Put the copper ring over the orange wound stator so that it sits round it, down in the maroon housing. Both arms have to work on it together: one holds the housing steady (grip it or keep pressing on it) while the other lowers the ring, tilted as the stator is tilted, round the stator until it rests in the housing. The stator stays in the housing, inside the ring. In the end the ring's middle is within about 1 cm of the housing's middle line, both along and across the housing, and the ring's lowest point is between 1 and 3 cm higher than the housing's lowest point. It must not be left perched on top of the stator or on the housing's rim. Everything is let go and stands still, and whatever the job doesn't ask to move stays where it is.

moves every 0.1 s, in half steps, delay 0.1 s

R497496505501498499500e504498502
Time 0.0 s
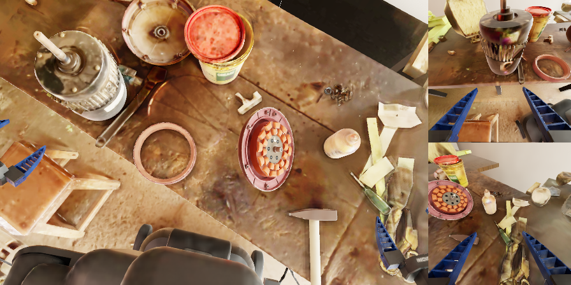C579 R593672245487558581599500516102e567637134 L392676289548557567582499443102e373671189

R489482521504492496500e512488505
R475464541510484494500e526476514
R460450557515476490500e538464522
R445440573516468488500e548456533
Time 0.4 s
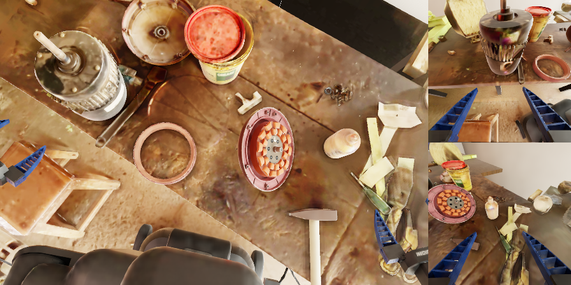C579 R590667251483554583597496523102e570634136 L392676289548557567582499443102e373671189

R427432586519464488500e558448545
R409428594522462489500e560442556
R394430594525460492500e560438567
R378436595524460494500e560438583
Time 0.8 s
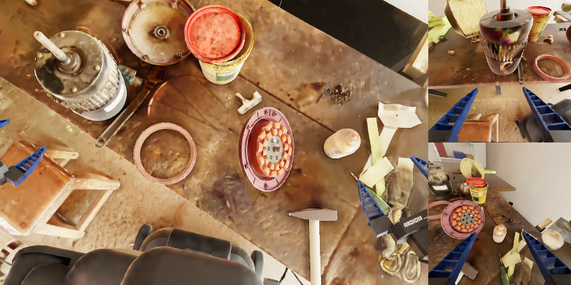C579 R574652269465542584588483545102e581624146 L392676289548557567582499443102e373671189

R369446590520464498500e558442596
R359456585517466501500e553448608
R355470578514468504500e547456619
R354488568511472506500e538464627
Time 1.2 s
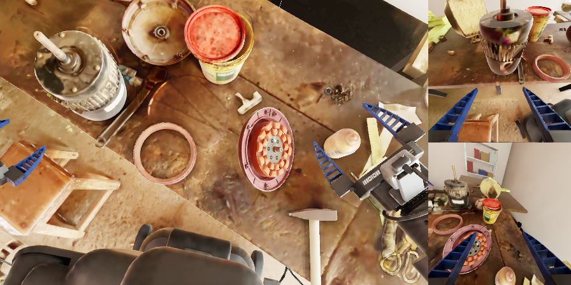C579 R548640288446529579575474561102e592613165 L392676289548557567582499443102e373671189

R356506558505476506500e526474629
R360526547498480507500e518486631
R363540533494484505500e507496628
R370556516487486501500e498504622
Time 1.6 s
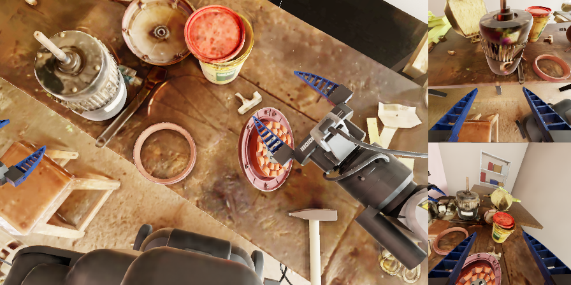C579 R520641300434523571567475570102e597608191 L392676289548557567582499443102e373671189

R378564501486484499500e490512613
R390566491485486498500e485518601
R403566481483488496500e482524588
R415560474485488495500e481524575
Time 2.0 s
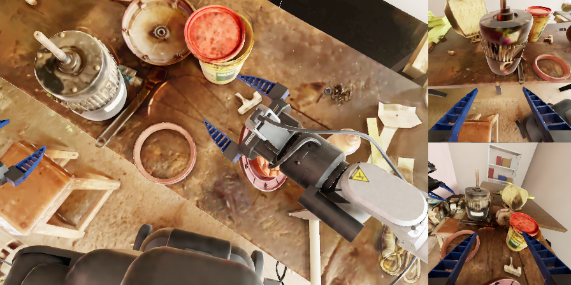C579 R497654301428531563560482578102e596610213 L392676289548557567582499443102e373671189

R432550472486490496500e482522558
R451538474489490497500e486516542
R471524483495494497500e490510525
R489508494e497504511
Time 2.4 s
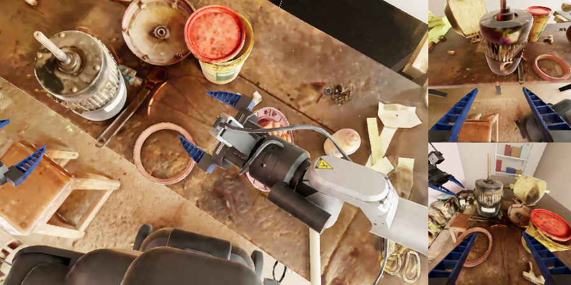C579 R485663296425538555554487583102e593614223 L392676289548557567582499443102e373671189

R496502498
hold
hold
hold
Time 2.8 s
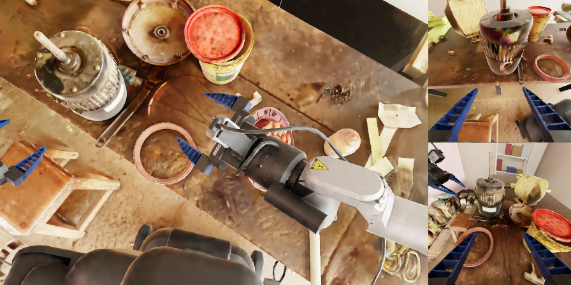C579 R484664295425538554554487583102e592614225 L392676289548557567582499443102e373671189

hold
R499502501e498500504
R497506508496502498500e494498511
R496512520490506498500e486494523
R491518529488510495500e477492534
R488526532485512492500e469488543
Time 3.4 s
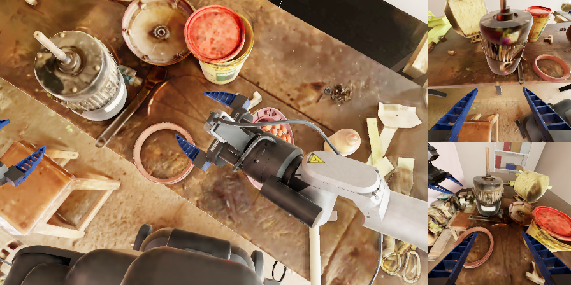C579 R484666298428542555556491582102e590613228 L392676289548557567582499443102e373671189

R484532530481510490500e460484549
R483538529477512486500e453480552
R483542523477512480500e444476552
R479542513477510480500e438472550
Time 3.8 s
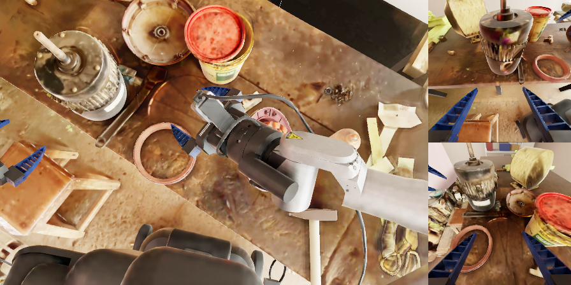C579 R481674303437557553564499577102e582610237 L392676289548557567582499443102e373671189

R484544506476510479500e434468546
R487544498476510473500e430468541
R489540488476508473500e427468535
R488532481479506476500e430468527
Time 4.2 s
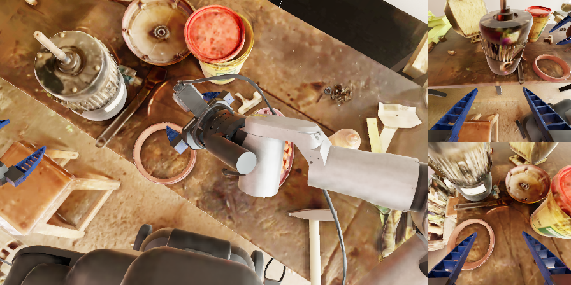C579 R478684303452576544570503572102e569605246 L392676289548557567582499443102e373671189

R496528480482506476500e435470520
R497522479484504476500e441474515
R500516482486504481500e450480510
R500508484491502487500e463484506
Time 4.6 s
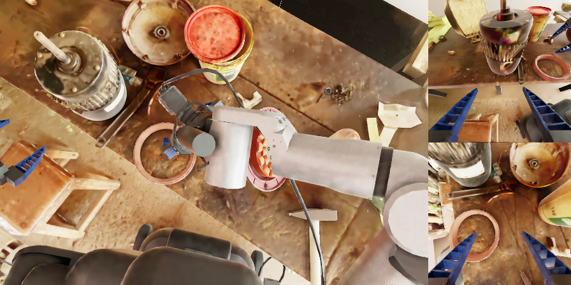C579 R477690297467588533573502569102e556600250 L392676289548557567582499443102e373671189

R500504494496502493500e479490503
Re490496501
hold
hold
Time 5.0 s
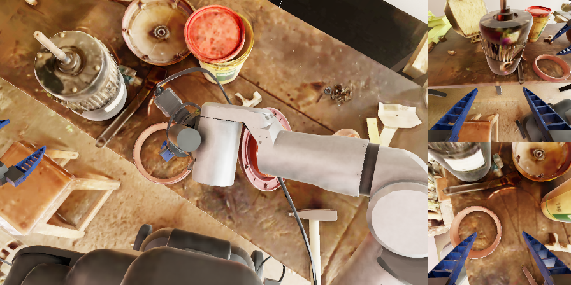C579 R477691296471591531574501568102e552598251 L392676289548557567582499443102e373671189

hold
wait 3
R500512500500500500460
R500524500500500500460
R500530497500500500460
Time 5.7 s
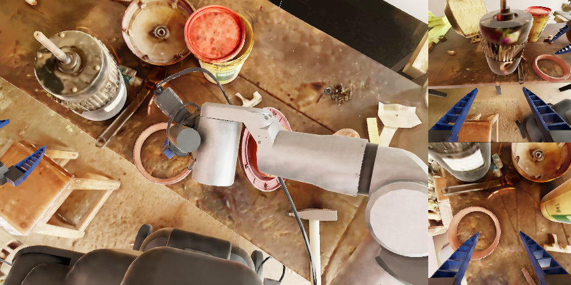C579 R477692296471590531573500568080e552598251 L392676289548557567582499443102e373671189

R499530496499500499476
R499518496497500500488
R499516499e508522509
R500518500e509524510
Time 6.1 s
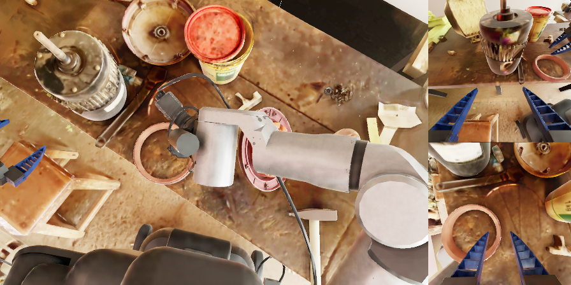C579 R477696296472591531573499568047e551600253 L392676289548557567582499443102e373671189

R499522499
R497520497
R497518497
R499516499
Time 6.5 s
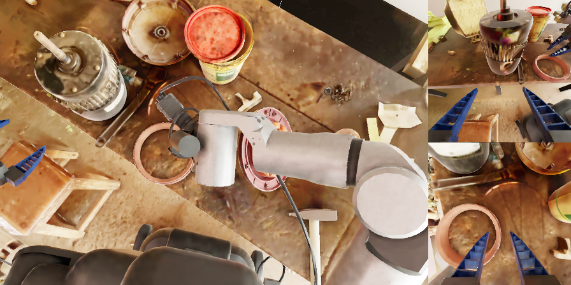C579 R477700296472591531573499568046e551604254 L392676289548557567582499443102e373671189

R499512499
R499510499e508522506
R500510500e509524508
R497512497
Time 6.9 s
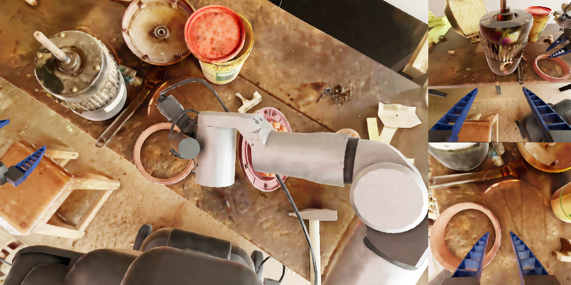C579 R477702296472591531573499569046e551606255 L392676289548557567582499443102e373671189

R500510500
R499508499
R499508499
R497508500
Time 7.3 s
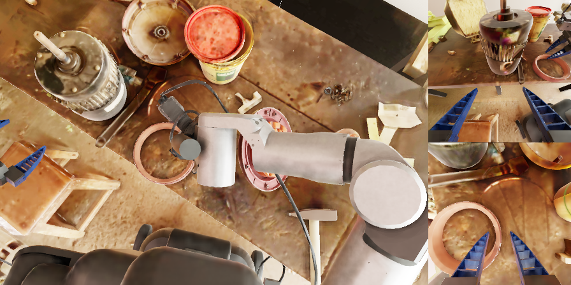C579 R477704296472591531573499568046e552609256 L392676289548557567582499443102e373671189

R499508499
R497508497
R499508499
R497508497
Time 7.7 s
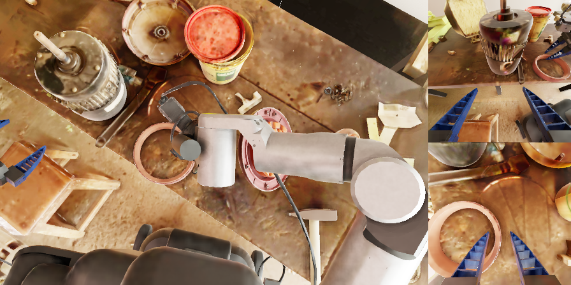C579 R477706296472591531573499568046e553612257 L392676289548557567582499443102e373671189

R497508497
R496508498
R497508497
R497506497
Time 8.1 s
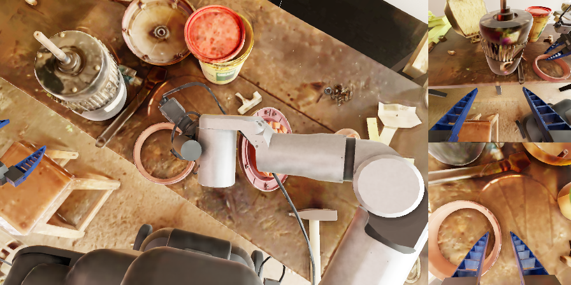C579 R477707296471591531573500568046e555616258 L392676289548557567582499443102e373671189

R499504499
hold
hold
hold
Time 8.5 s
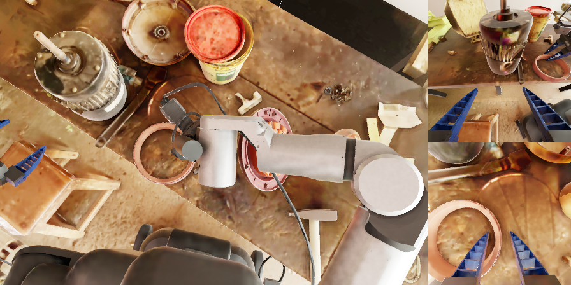C579 R477708296471591531573500568046e556618258 L392676289548557567582499443102e373671189

hold
R499500499500500500460
R500500500500500500460
R500500500500500500468
R500500500500500500487
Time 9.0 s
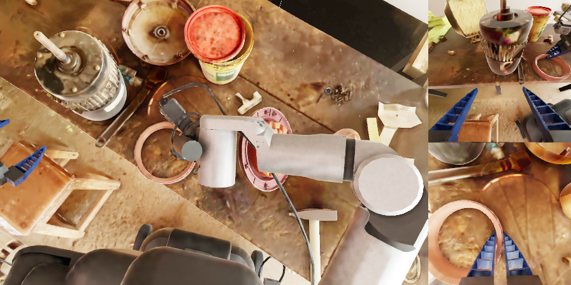C579 R477707296471591531573500568012e556618258 L392676289548557567582499443102e373671189

R501500499500500500490
R500500500500500500490
R500500500500500500490
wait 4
R500494500 L504500499500500500460
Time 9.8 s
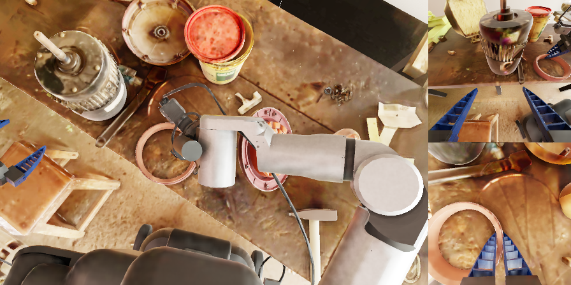C579 R477707296471591531573500568011e556618258 L392676289548557567582499443102e373670189

R500488500 L508498501500502500460
R501478499 L516496500497504500460e487464482
R500468503 L520496498497504500476e483450478
R497462505 L519502494496504501489
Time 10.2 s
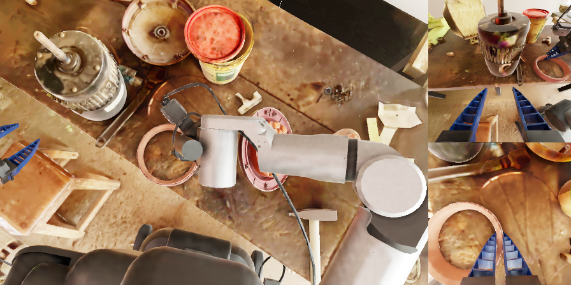C579 R478706295472591530573500568011e556617257 L394675290549556567581499442053e371667188

R500462506501502501490 L520500496496504501500
R503462503501504501490 L521496497497504500500e488466492
R505462503501504501490 L521496497497506500500e488462489
R507464502500504503490 L520502496496504501500
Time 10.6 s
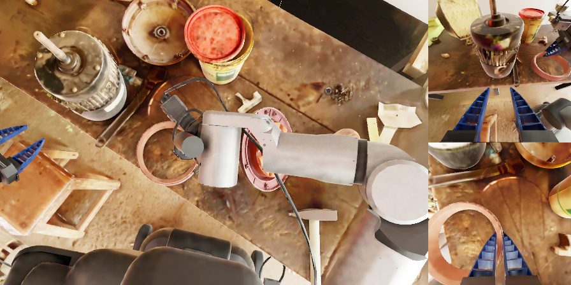C579 R479700295473591530574500567011e558614256 L398674289551558564579498439046e369662186

R507464505500504503490 L521498497497504503500
R502470506 L514498498
R503470503501504501490 L513498499497504500500
R507468502 L517496498e492476499
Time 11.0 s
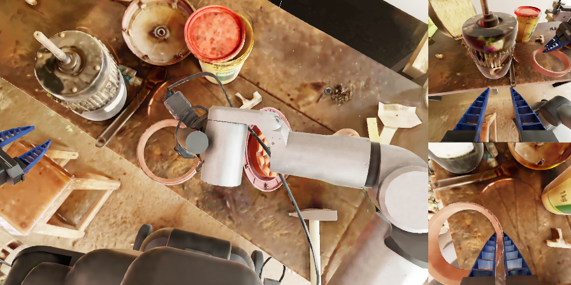C579 R482696295473592530576501565011e560611254 L402674289552559562578497437046e368658186

R508464503501506501490 L523496499497504500500e490474498
R508464503501506501490 L521500497496504501500
R508464501 L521496497497506500500
R510464502503504503490 L521496497
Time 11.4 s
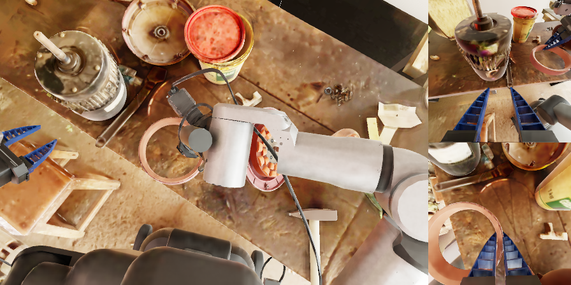C579 R484691294474592530578502562011e561608252 L406673289554560559576496435046e366655187

R510466502501506501490e508474485 L520496498499504501500
R510466502500506503490e505472485 L520496498499504501500
R510466505501506501490 L520494498497504500500
R511464503 L523494499497504500500
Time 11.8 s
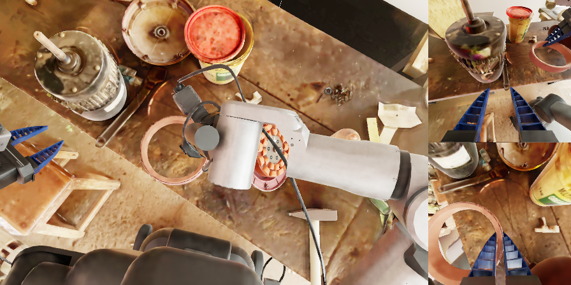C579 R487685293475592530580502559011e563604250 L410673288555561557574495433046e365653188

R510466502501504501490 L523494499499506501500
R510464502500506503490 L521494500
R510464502500506503490 L521494500497504500500
R510464505501506501490 L523494499497506500500
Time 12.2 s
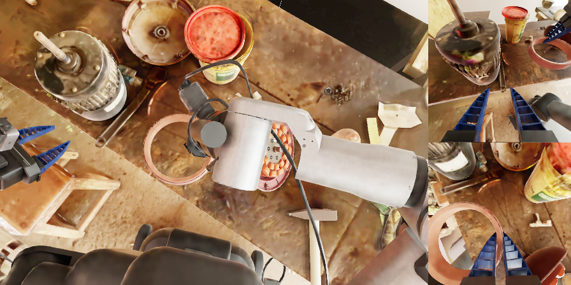C579 R490681293476593530582503557011e565602247 L414672288557562554572494431046e363651190

R508466506 L520494498
R511468503501506501490 L520496498500504500500
R514468501501508504490 L521494500499504501500
R516468500501510504490 L524494500497506500500
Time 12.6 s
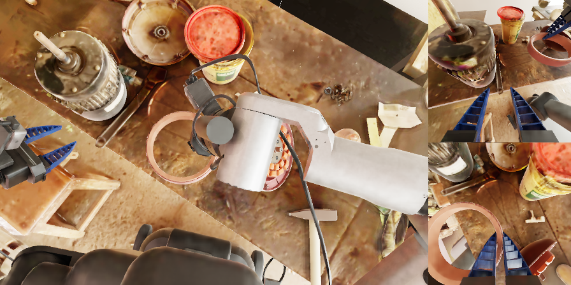C579 R493676292477593530584503554011e567600245 L418671287558563551570493429046e362650193

R516470500500510503490 L523494499
R516470500500510503490 L523494499497504500500
R516468500500510503490 L523494499497506500500
R516468500500510503490e510480478 L524494500
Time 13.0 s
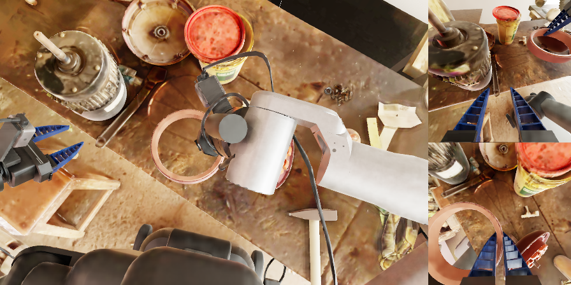C579 R497672291479593530588505548011e569598242 L422670287560564548568491427046e360647196

R510474502500508503490e505482482 L518496500
R514480504501510504490 L520496498497504500500
R520482498500514506490 L526494499496506501500
R523482496498516504490 L530494498496506501500
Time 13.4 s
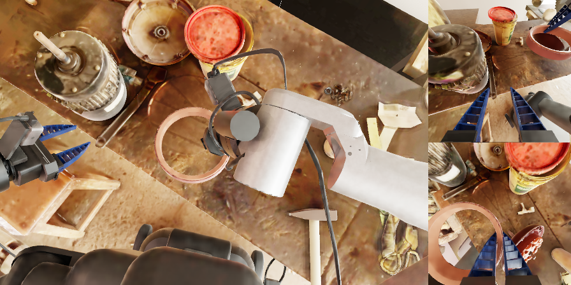C579 R501668290479593530590507542011e571596239 L427669287561565545566490426046e359645199

R522482494498514504490 L530496498496504498500
R522482494498514504490 L531494499496504498500
R517484495498512504490 L526496499
R516488497498512504490 L526496496496504501500
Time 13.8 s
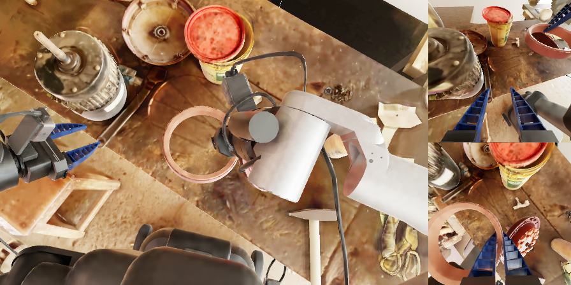C579 R506666288480594529594509533011e575595235 L432668287562566542564487424046e357642204

R517490495498514504490 L527498497494502500500
R522492494498514504490 L531496499493502498500
R520492493498514504490 L530498498493502498500
R520492493497514505490 L531498496493502498500
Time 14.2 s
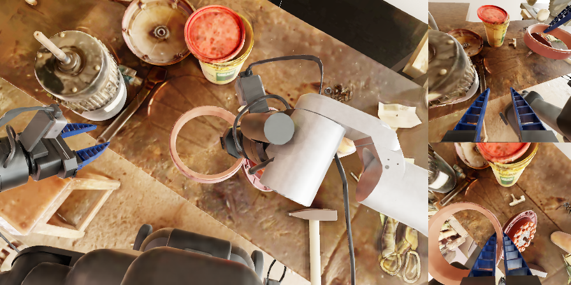C579 R510666287481594529596512525011e577595232 L438668286563567538563483424046e356638209

R516492497498512504490 L524498497
R516494497498512504490 L526498499494502500500
R519496494498514504490 L528498499492500499500
R522494494498516504490 L530500498492500499500
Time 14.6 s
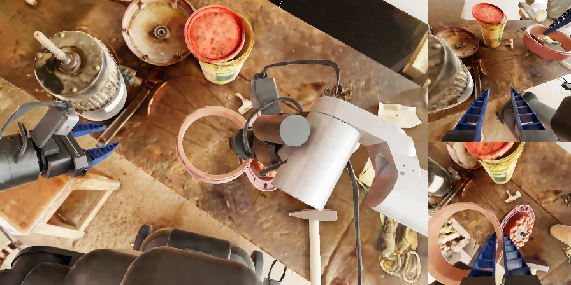C579 R514666285482594528598514516011e580595229 L443667286564569535563479425046e356633214

R522496494498514504490 L530500498490498498500
R520496493497514505490 L530500498490498498500
R514496495498512504490 L523500499
R517494495498514504490 L523500499494500500500
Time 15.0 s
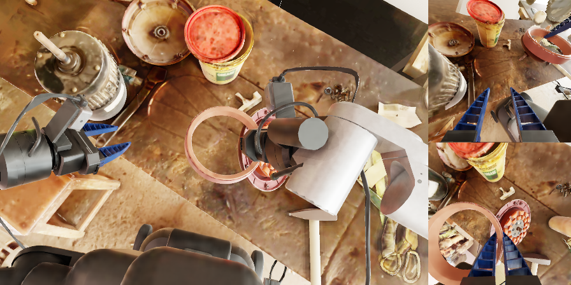C579 R519666283482594528598517506011e583596225 L449667286564570531564473428046e356627222

R522496494498516504490 L528500499490498498500
R526496493498516507490 L531500499490498498500
R525496492497516505490 L530502500490496498500
R520496493498516504490 L524502500490496498500
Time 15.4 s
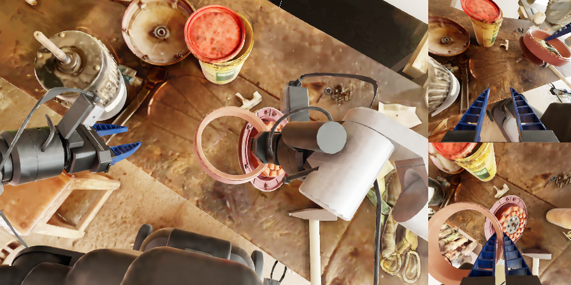C579 R523666281482595527598519497011e586597222 L454667285565571528565468431046e357623227

R519496494498516504490 L524502500490498498500
R523494493497516505490 L527502500490496498500
R526494493497516505490 L528502499489496499500
R526496493497518505490 L528502499489496499500
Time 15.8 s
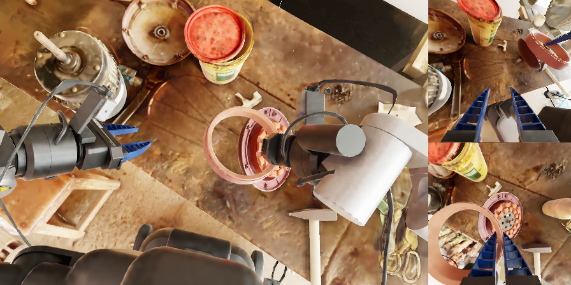C579 R528666279483595526597521486011e588597218 L460668285565572524566462435046e360618232

R519496494498516504490 L524502500490496498500
R519496494498514504490 L524502500492498497500
R522498494500516506490 L527502500489496497500
R525498492498518507490 L528504499487496498500
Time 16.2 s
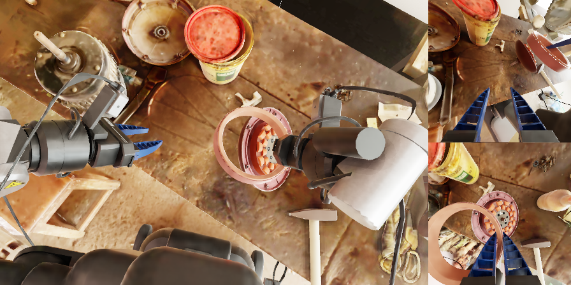C579 R533667277484595526594523475011e590598214 L465668285566572521567456440046e363613238

R523498493497518505490 L528504499489496499500
R519498494498514504490 L523504499492496499500
R517500495500514506490 L523502499490496498500
R519502494498516507490 L527502500489496497500
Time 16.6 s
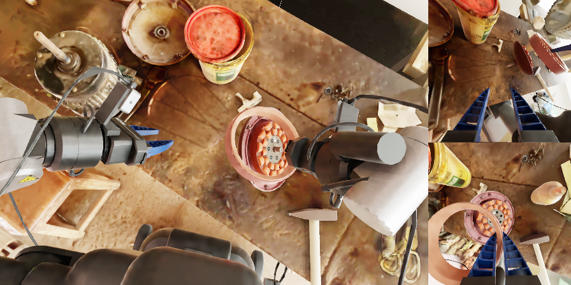C579 R537667275484595525590525465011e592600209 L471668285566573517568451445046e366609244

R519502494498518507490 L528504499487496498500
R517502495498518507490 L528504499489496499500
R513502497498514507490 L523502501492496499500
R510504496499514508490 L524502500490496498500
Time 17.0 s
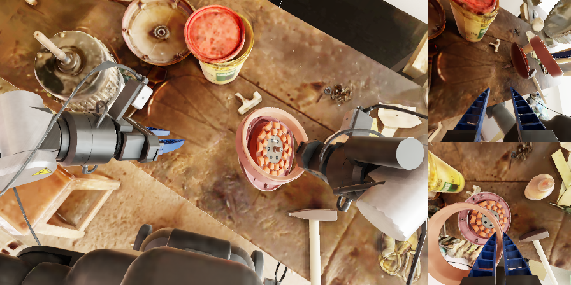C579 R542669273483595525584527454011e594601204 L477668285567573513569446451046e371605249

R512506495499516508490 L527502500489496497500
R514508495499516508490 L528504499489496497500
R513508497499516508490 L528504499489496499500
R511506498500514506490 L523502499492498499500
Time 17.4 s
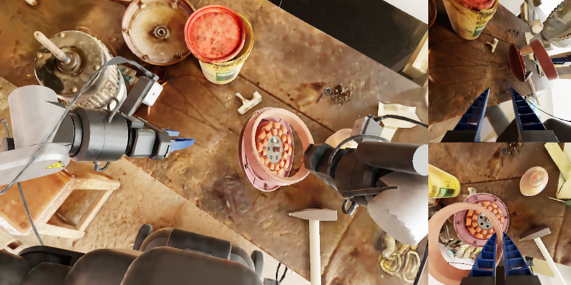C579 R544671271480595525578530446011e595603201 L482669285568573510569441457046e375603253

R507508499501514507490 L524500500490496498500
R506512500501516510490 L527502500489496497500
R509516498501516510490 L530502500490496498500
R509516498499516508490 L530502500490496498500
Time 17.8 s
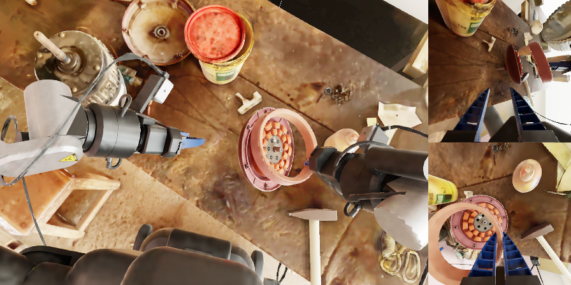C579 R546674270478594526571534438011e596604197 L487669284569572507569438463046e380600257

R506512498501514507490 L524500500490496498500
R503512500501514507490 L521502500490496498500
R503512500502514509490 L524502500490496498500
R503514500502512509490 L524502500490496498500
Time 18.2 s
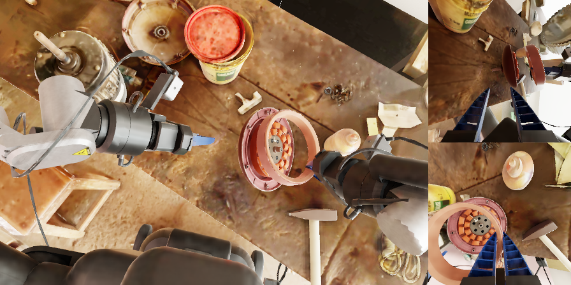C579 R547678269476593528563537432011e597606193 L492669284570572504569434469046e384599260

R503512500501512507490 L521502500493496498500
R501510501501510507490 L521502500493498498500
R501508501501510507490 L518502500493498498500
R501506501501508504490 L514500501494498500500e518490505
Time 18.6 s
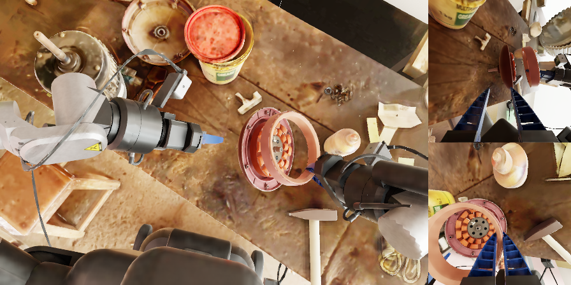C579 R547681268474592529556539427011e597607190 L497669284571571501569432474046e388598263

R500504503501508504490 L511500501494498500500e517488504
R500504503502508506490 L513500502
R503504503501506504490 L511500501496498498500
R503504503503506503490 L511500501
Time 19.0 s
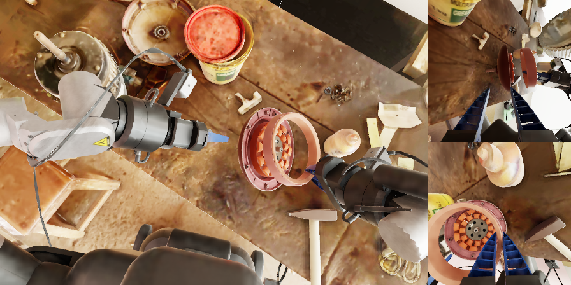C579 R548683267472591530552541425011e597608189 L499669284571570500569431477046e391597264

R500502506503506503490 L510500502496498498500
R501502504501506504490 L510500499
R501502504501506504490 L508500501497498500500
R501500504503506503490 L508500501
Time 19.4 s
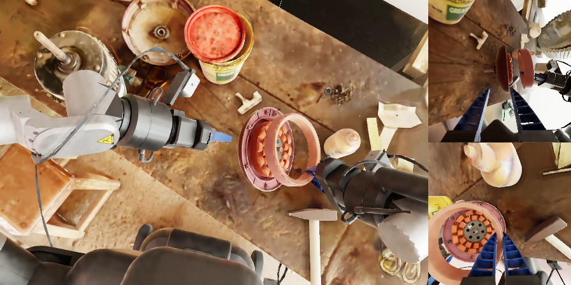C579 R548685267472591531549541423011e597608187 L501669284571570499568430480046e393597265

R500500506503504503490 L508500501497498500500
R498500504503504503490 L508500501
R501500504 L508500501496500498500
R501500504503506503490 L508500501
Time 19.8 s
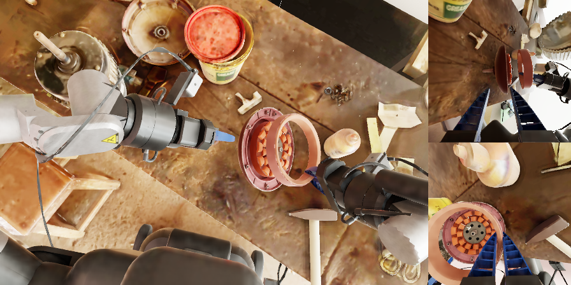C579 R548686267471590532546542422011e597608186 L503669284572570498568429482046e394597266

R500500506501506504490 L506502500497498500500e510492499
R500500506 L507500499e511490498
R500500506503504503490 L506500500497498500500
R501500504503506503490 L508500501
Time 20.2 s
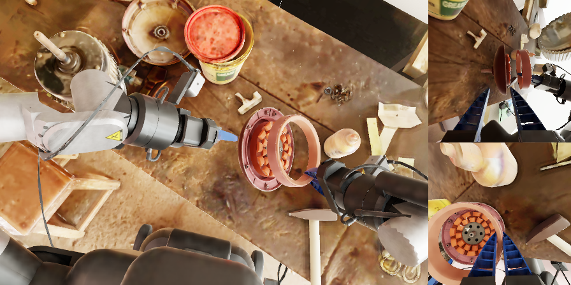C579 R548687267470590532543543421011e597609186 L504670284572569497568429484046e396596267

R501500504 L506500500
R500498506
R498494507
R498494507
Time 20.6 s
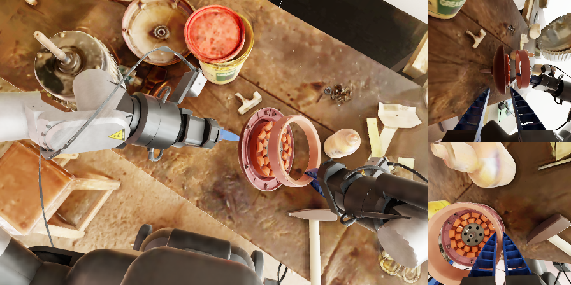C579 R548688266470590533542543420011e597609185 L505670284572569497568429484046e396596267

R500494506
R500494506
R500496506
R500498503
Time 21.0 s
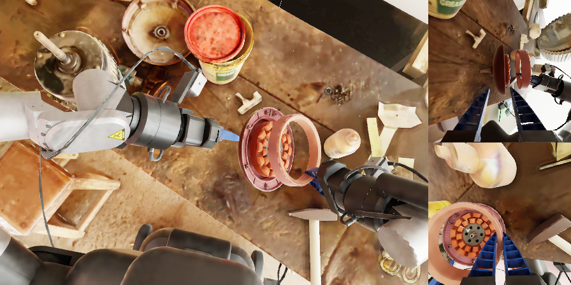C579 R548687267470589534541544420011e597609185 L505670284572569497568428485046e396596267

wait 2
R499500501499500499490 L506504500
R497500503497498497490 L510508499
R497502503 L510512499
R497502503497498497490 L508512501
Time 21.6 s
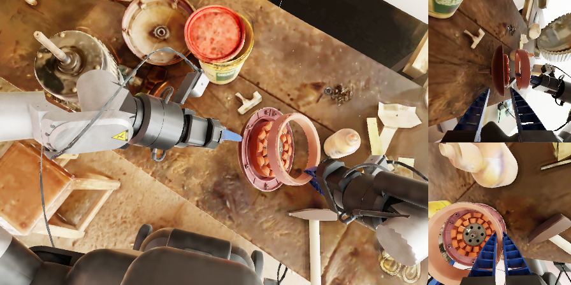C579 R548687267471590533542543420011e598609186 L506670284572569497568428485046e398596268

L507510499
R497502500497498497490 L507508499
L504508499
R499502501 L504508502
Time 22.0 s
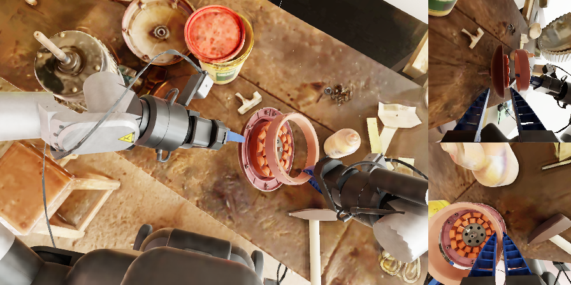C579 R547687268472591531544541420011e598608188 L508672284572569497568428485046e400596269

R499502501499500496490 L504508502499500499500
L503506500
R496500498 L504506499
R496502498499498499490 L506506498e513492499
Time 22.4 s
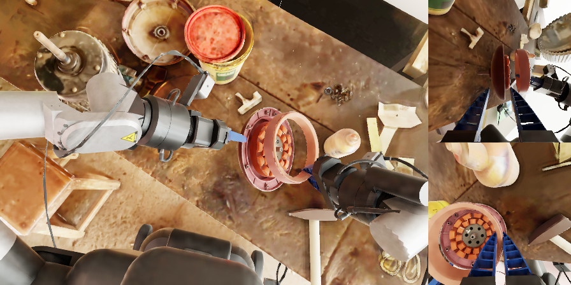C579 R547687268473591531544540420011e598608190 L509673284573568497567428485046e401597270

R496502498 L504506499e513492499
R497502500497498497490 L504504502
L504504502
L506504500
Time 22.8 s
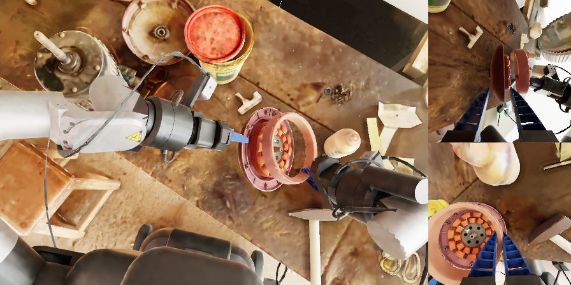C579 R546687268474592530545539420011e598608191 L510674284573568496567428485046e403596270

R500502500499500499490 L504506499
L503506500
R497502500497498497490 L503506500
L503504500
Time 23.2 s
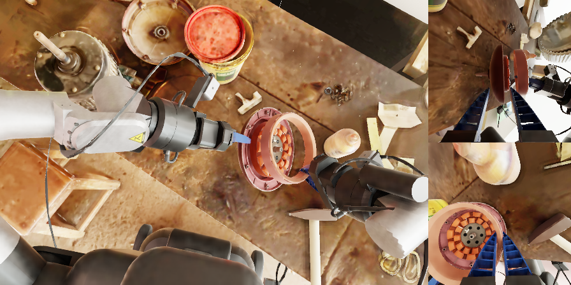C579 R546688268475592529546538420011e598607192 L511675283573568496567428485046e404596270

hold
hold
hold
L499502501500500500460
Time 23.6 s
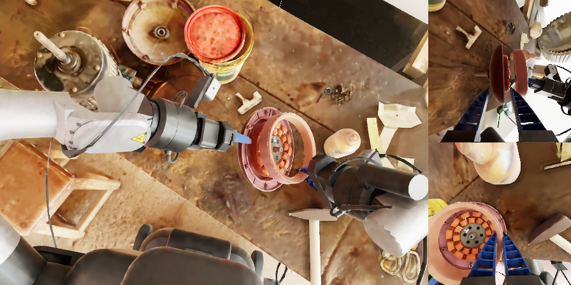C579 R546688268475593528547537420011e597607193 L512675283573568496567428485046e404596271

L499502501500500500460
L499500501500500500467
L497500500500500500483
L499500501500500500483
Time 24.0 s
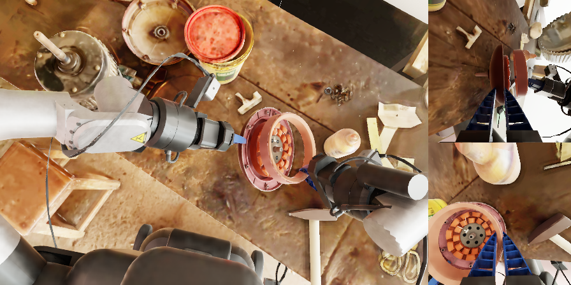C579 R546688268475593528547537420011e597607193 L512675283573568496567428485017e404596271

L499500501500500500483
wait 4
R499502501
R496504501
R494504500
R493506498
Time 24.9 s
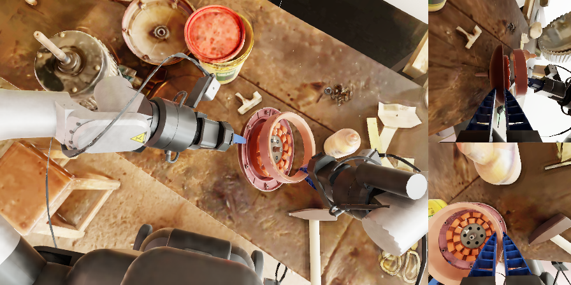C579 R546688269475593529547537420011e597607194 L511675283573568496567428485017e404596271

R493508498
R495506497
R495506497
R495508497501500501490
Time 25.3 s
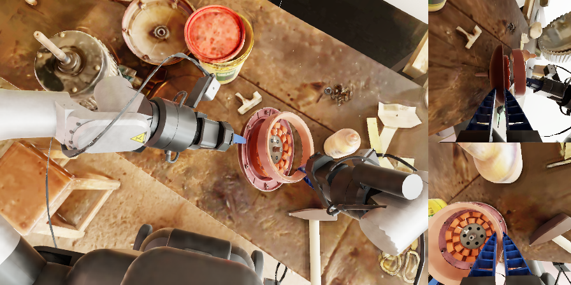C579 R545689269475593529547537420011e597607194 L511675283573568496567428485017e404596271

R493508495
R493508495
R493508498
R495506497
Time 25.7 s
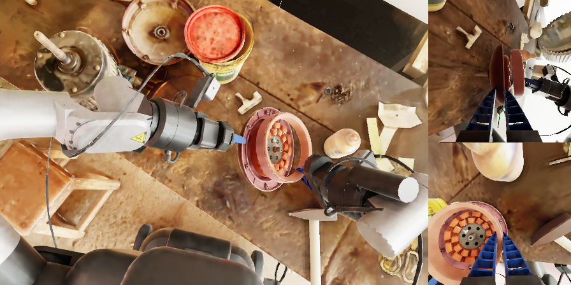C579 R544690269475592530546538420011e598607194 L511675283573568496567428485017e404596271

R495506497
R495508497
R493508498
R493508495
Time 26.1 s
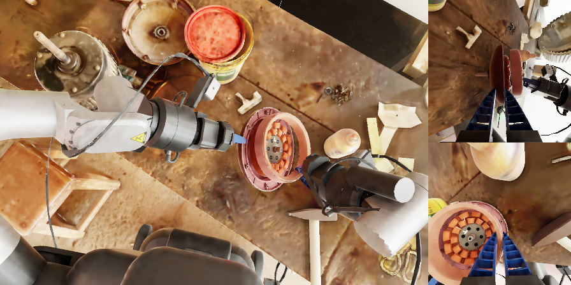C579 R543690269475592530546538420011e597607195 L511675283573568496567428485017e404596271

R495506497
R495508497
R493508498
R493508498
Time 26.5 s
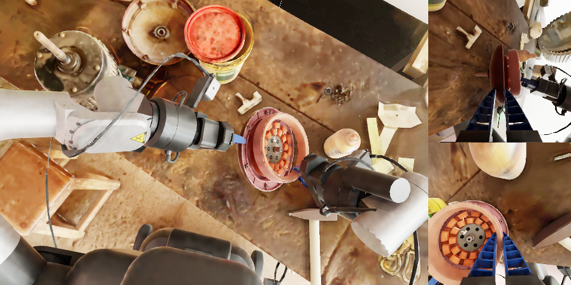C579 R543691269475592530546538420011e597607196 L511675283573568496567428485017e404596271

R495508497
R495508497
R493510495
R492510497
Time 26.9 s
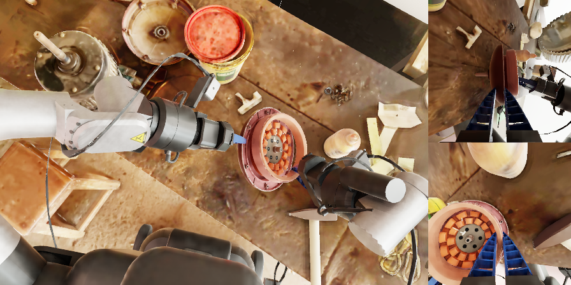C579 R542692269475592530546538420011e597607197 L511675283573568496567428485017e404596271

R495506497
R495506497
R495508497
R493508495
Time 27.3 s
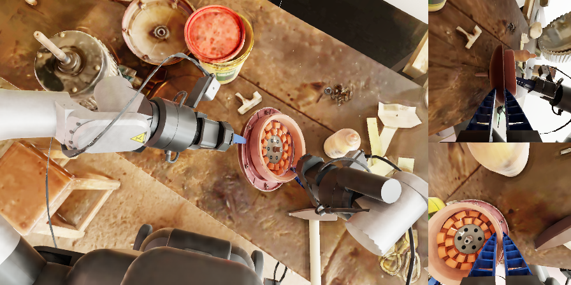C579 R541693269475592530546538420011e597607198 L511675283573568496567428485017e404596271

R493508495
R493510495
R500500500
R500500500
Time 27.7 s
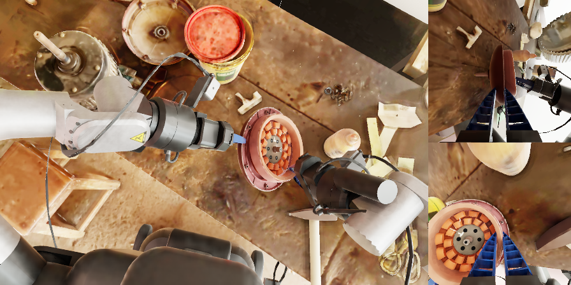C579 R541694269475592530546538420011e597608198 L511675284573568496567428485017e404596271

hold
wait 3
R499502499
R497504497
R496504496
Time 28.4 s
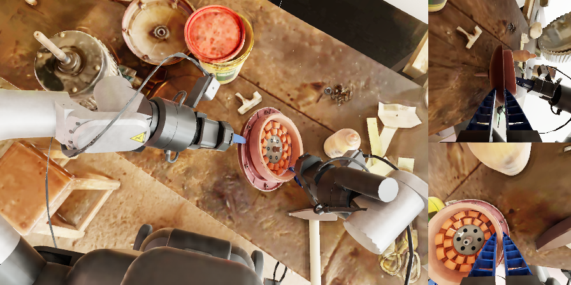C579 R541694269475592530546538420011e597608198 L511675284573568496567428485017e404596271

R496506496
R496508496
R493508495
R496506496
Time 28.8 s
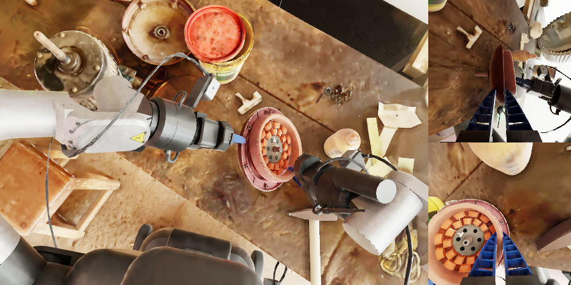C579 R540694270475592530546539420011e597608199 L511675284573568496567428485017e404596271

R500500500
hold
hold
hold
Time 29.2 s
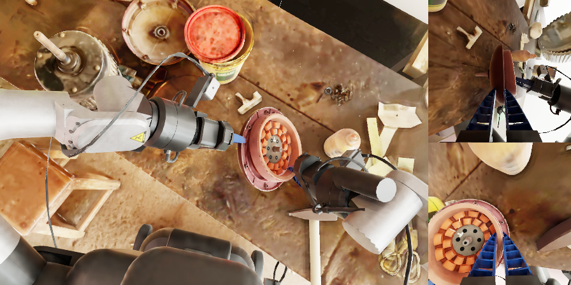C579 R540694270475592530546538420011e597608199 L511675284573568496567428485017e404596271

hold
R499502499501500499514
R499502499501500499513
R499500499500500500510
hold
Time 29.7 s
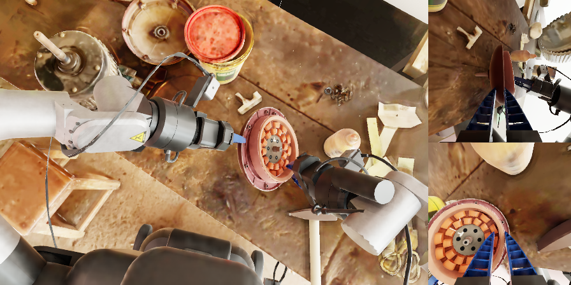C579 R540694270475592530547539421022e597608199 L511675284573568496567428485017e404596271

hold
R502504496
R502504496
hold
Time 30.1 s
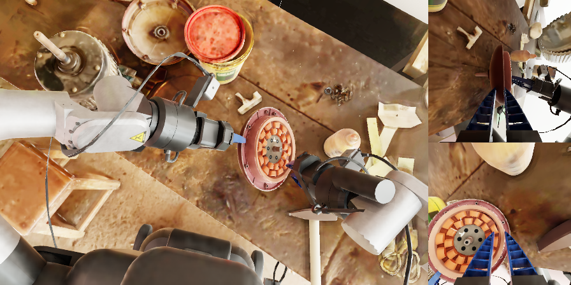C579 R540694270475592531547539421023e597608199 L511675284573568496567428485017e404596271

hold
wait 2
R507490499500500500523 L501500499500500500529
R513480497500500500523 L501500499500500500529
R517472501501500501514 L501500499500500500523
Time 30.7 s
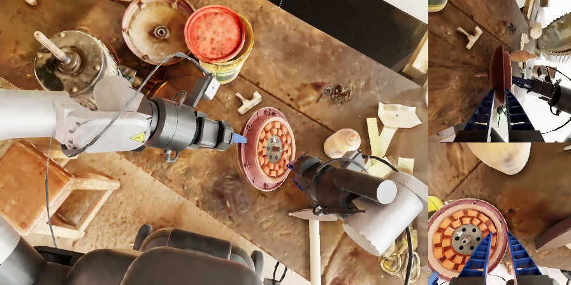C579 R541694269475592529547538420038e597608198 L511675284573568497567428485031e404596271

R518472503 L501498499500500500505
R517474504
R524462500 L477478499
R534446496 L456456502
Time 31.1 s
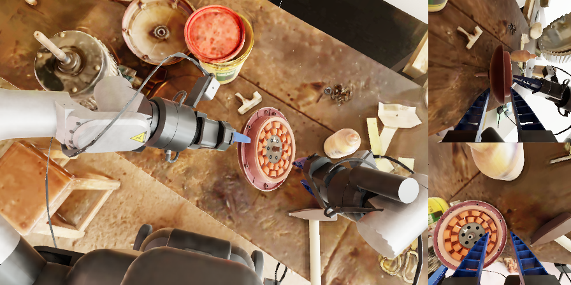C579 R544689268474592529547538420046e597607193 L510675283573569496568428486044e403596270

R543438500 L442438506
R541436501 L435432505
R524460503 L463456503
R508484506 L491482502
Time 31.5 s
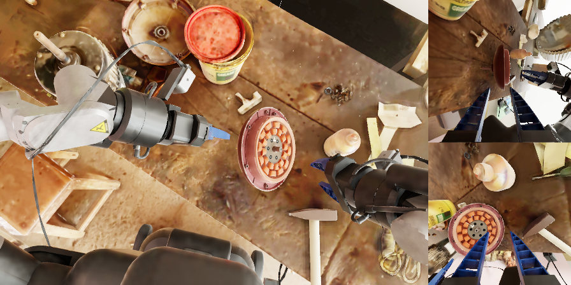C579 R552678267475592529547538420046e597608187 L499664284572569496568428486044e391596263

hold
hold
hold
hold
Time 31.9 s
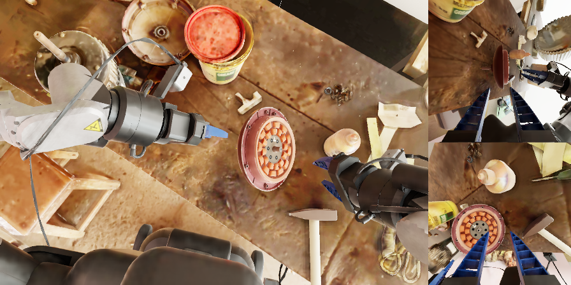C579 R552677267475592530546539420046e597608186 L499663284573569497568428486044e390596262

hold
hold
hold
hold
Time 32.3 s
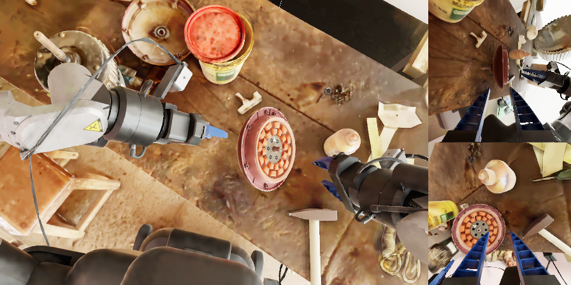C579 R552677267475592530547539420046e597608186 L499663284573569497567428486044e390596262

hold
hold
hold
hold
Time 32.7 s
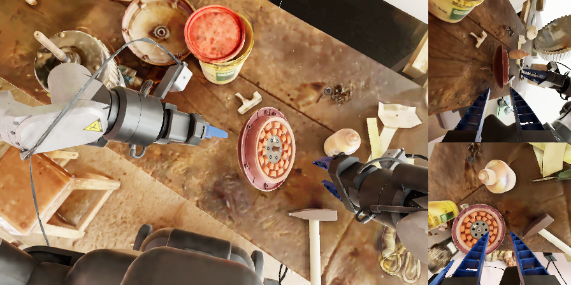C579 R552677267475592530547539420046e597608186 L499663284573568497567428486044e390596262

done
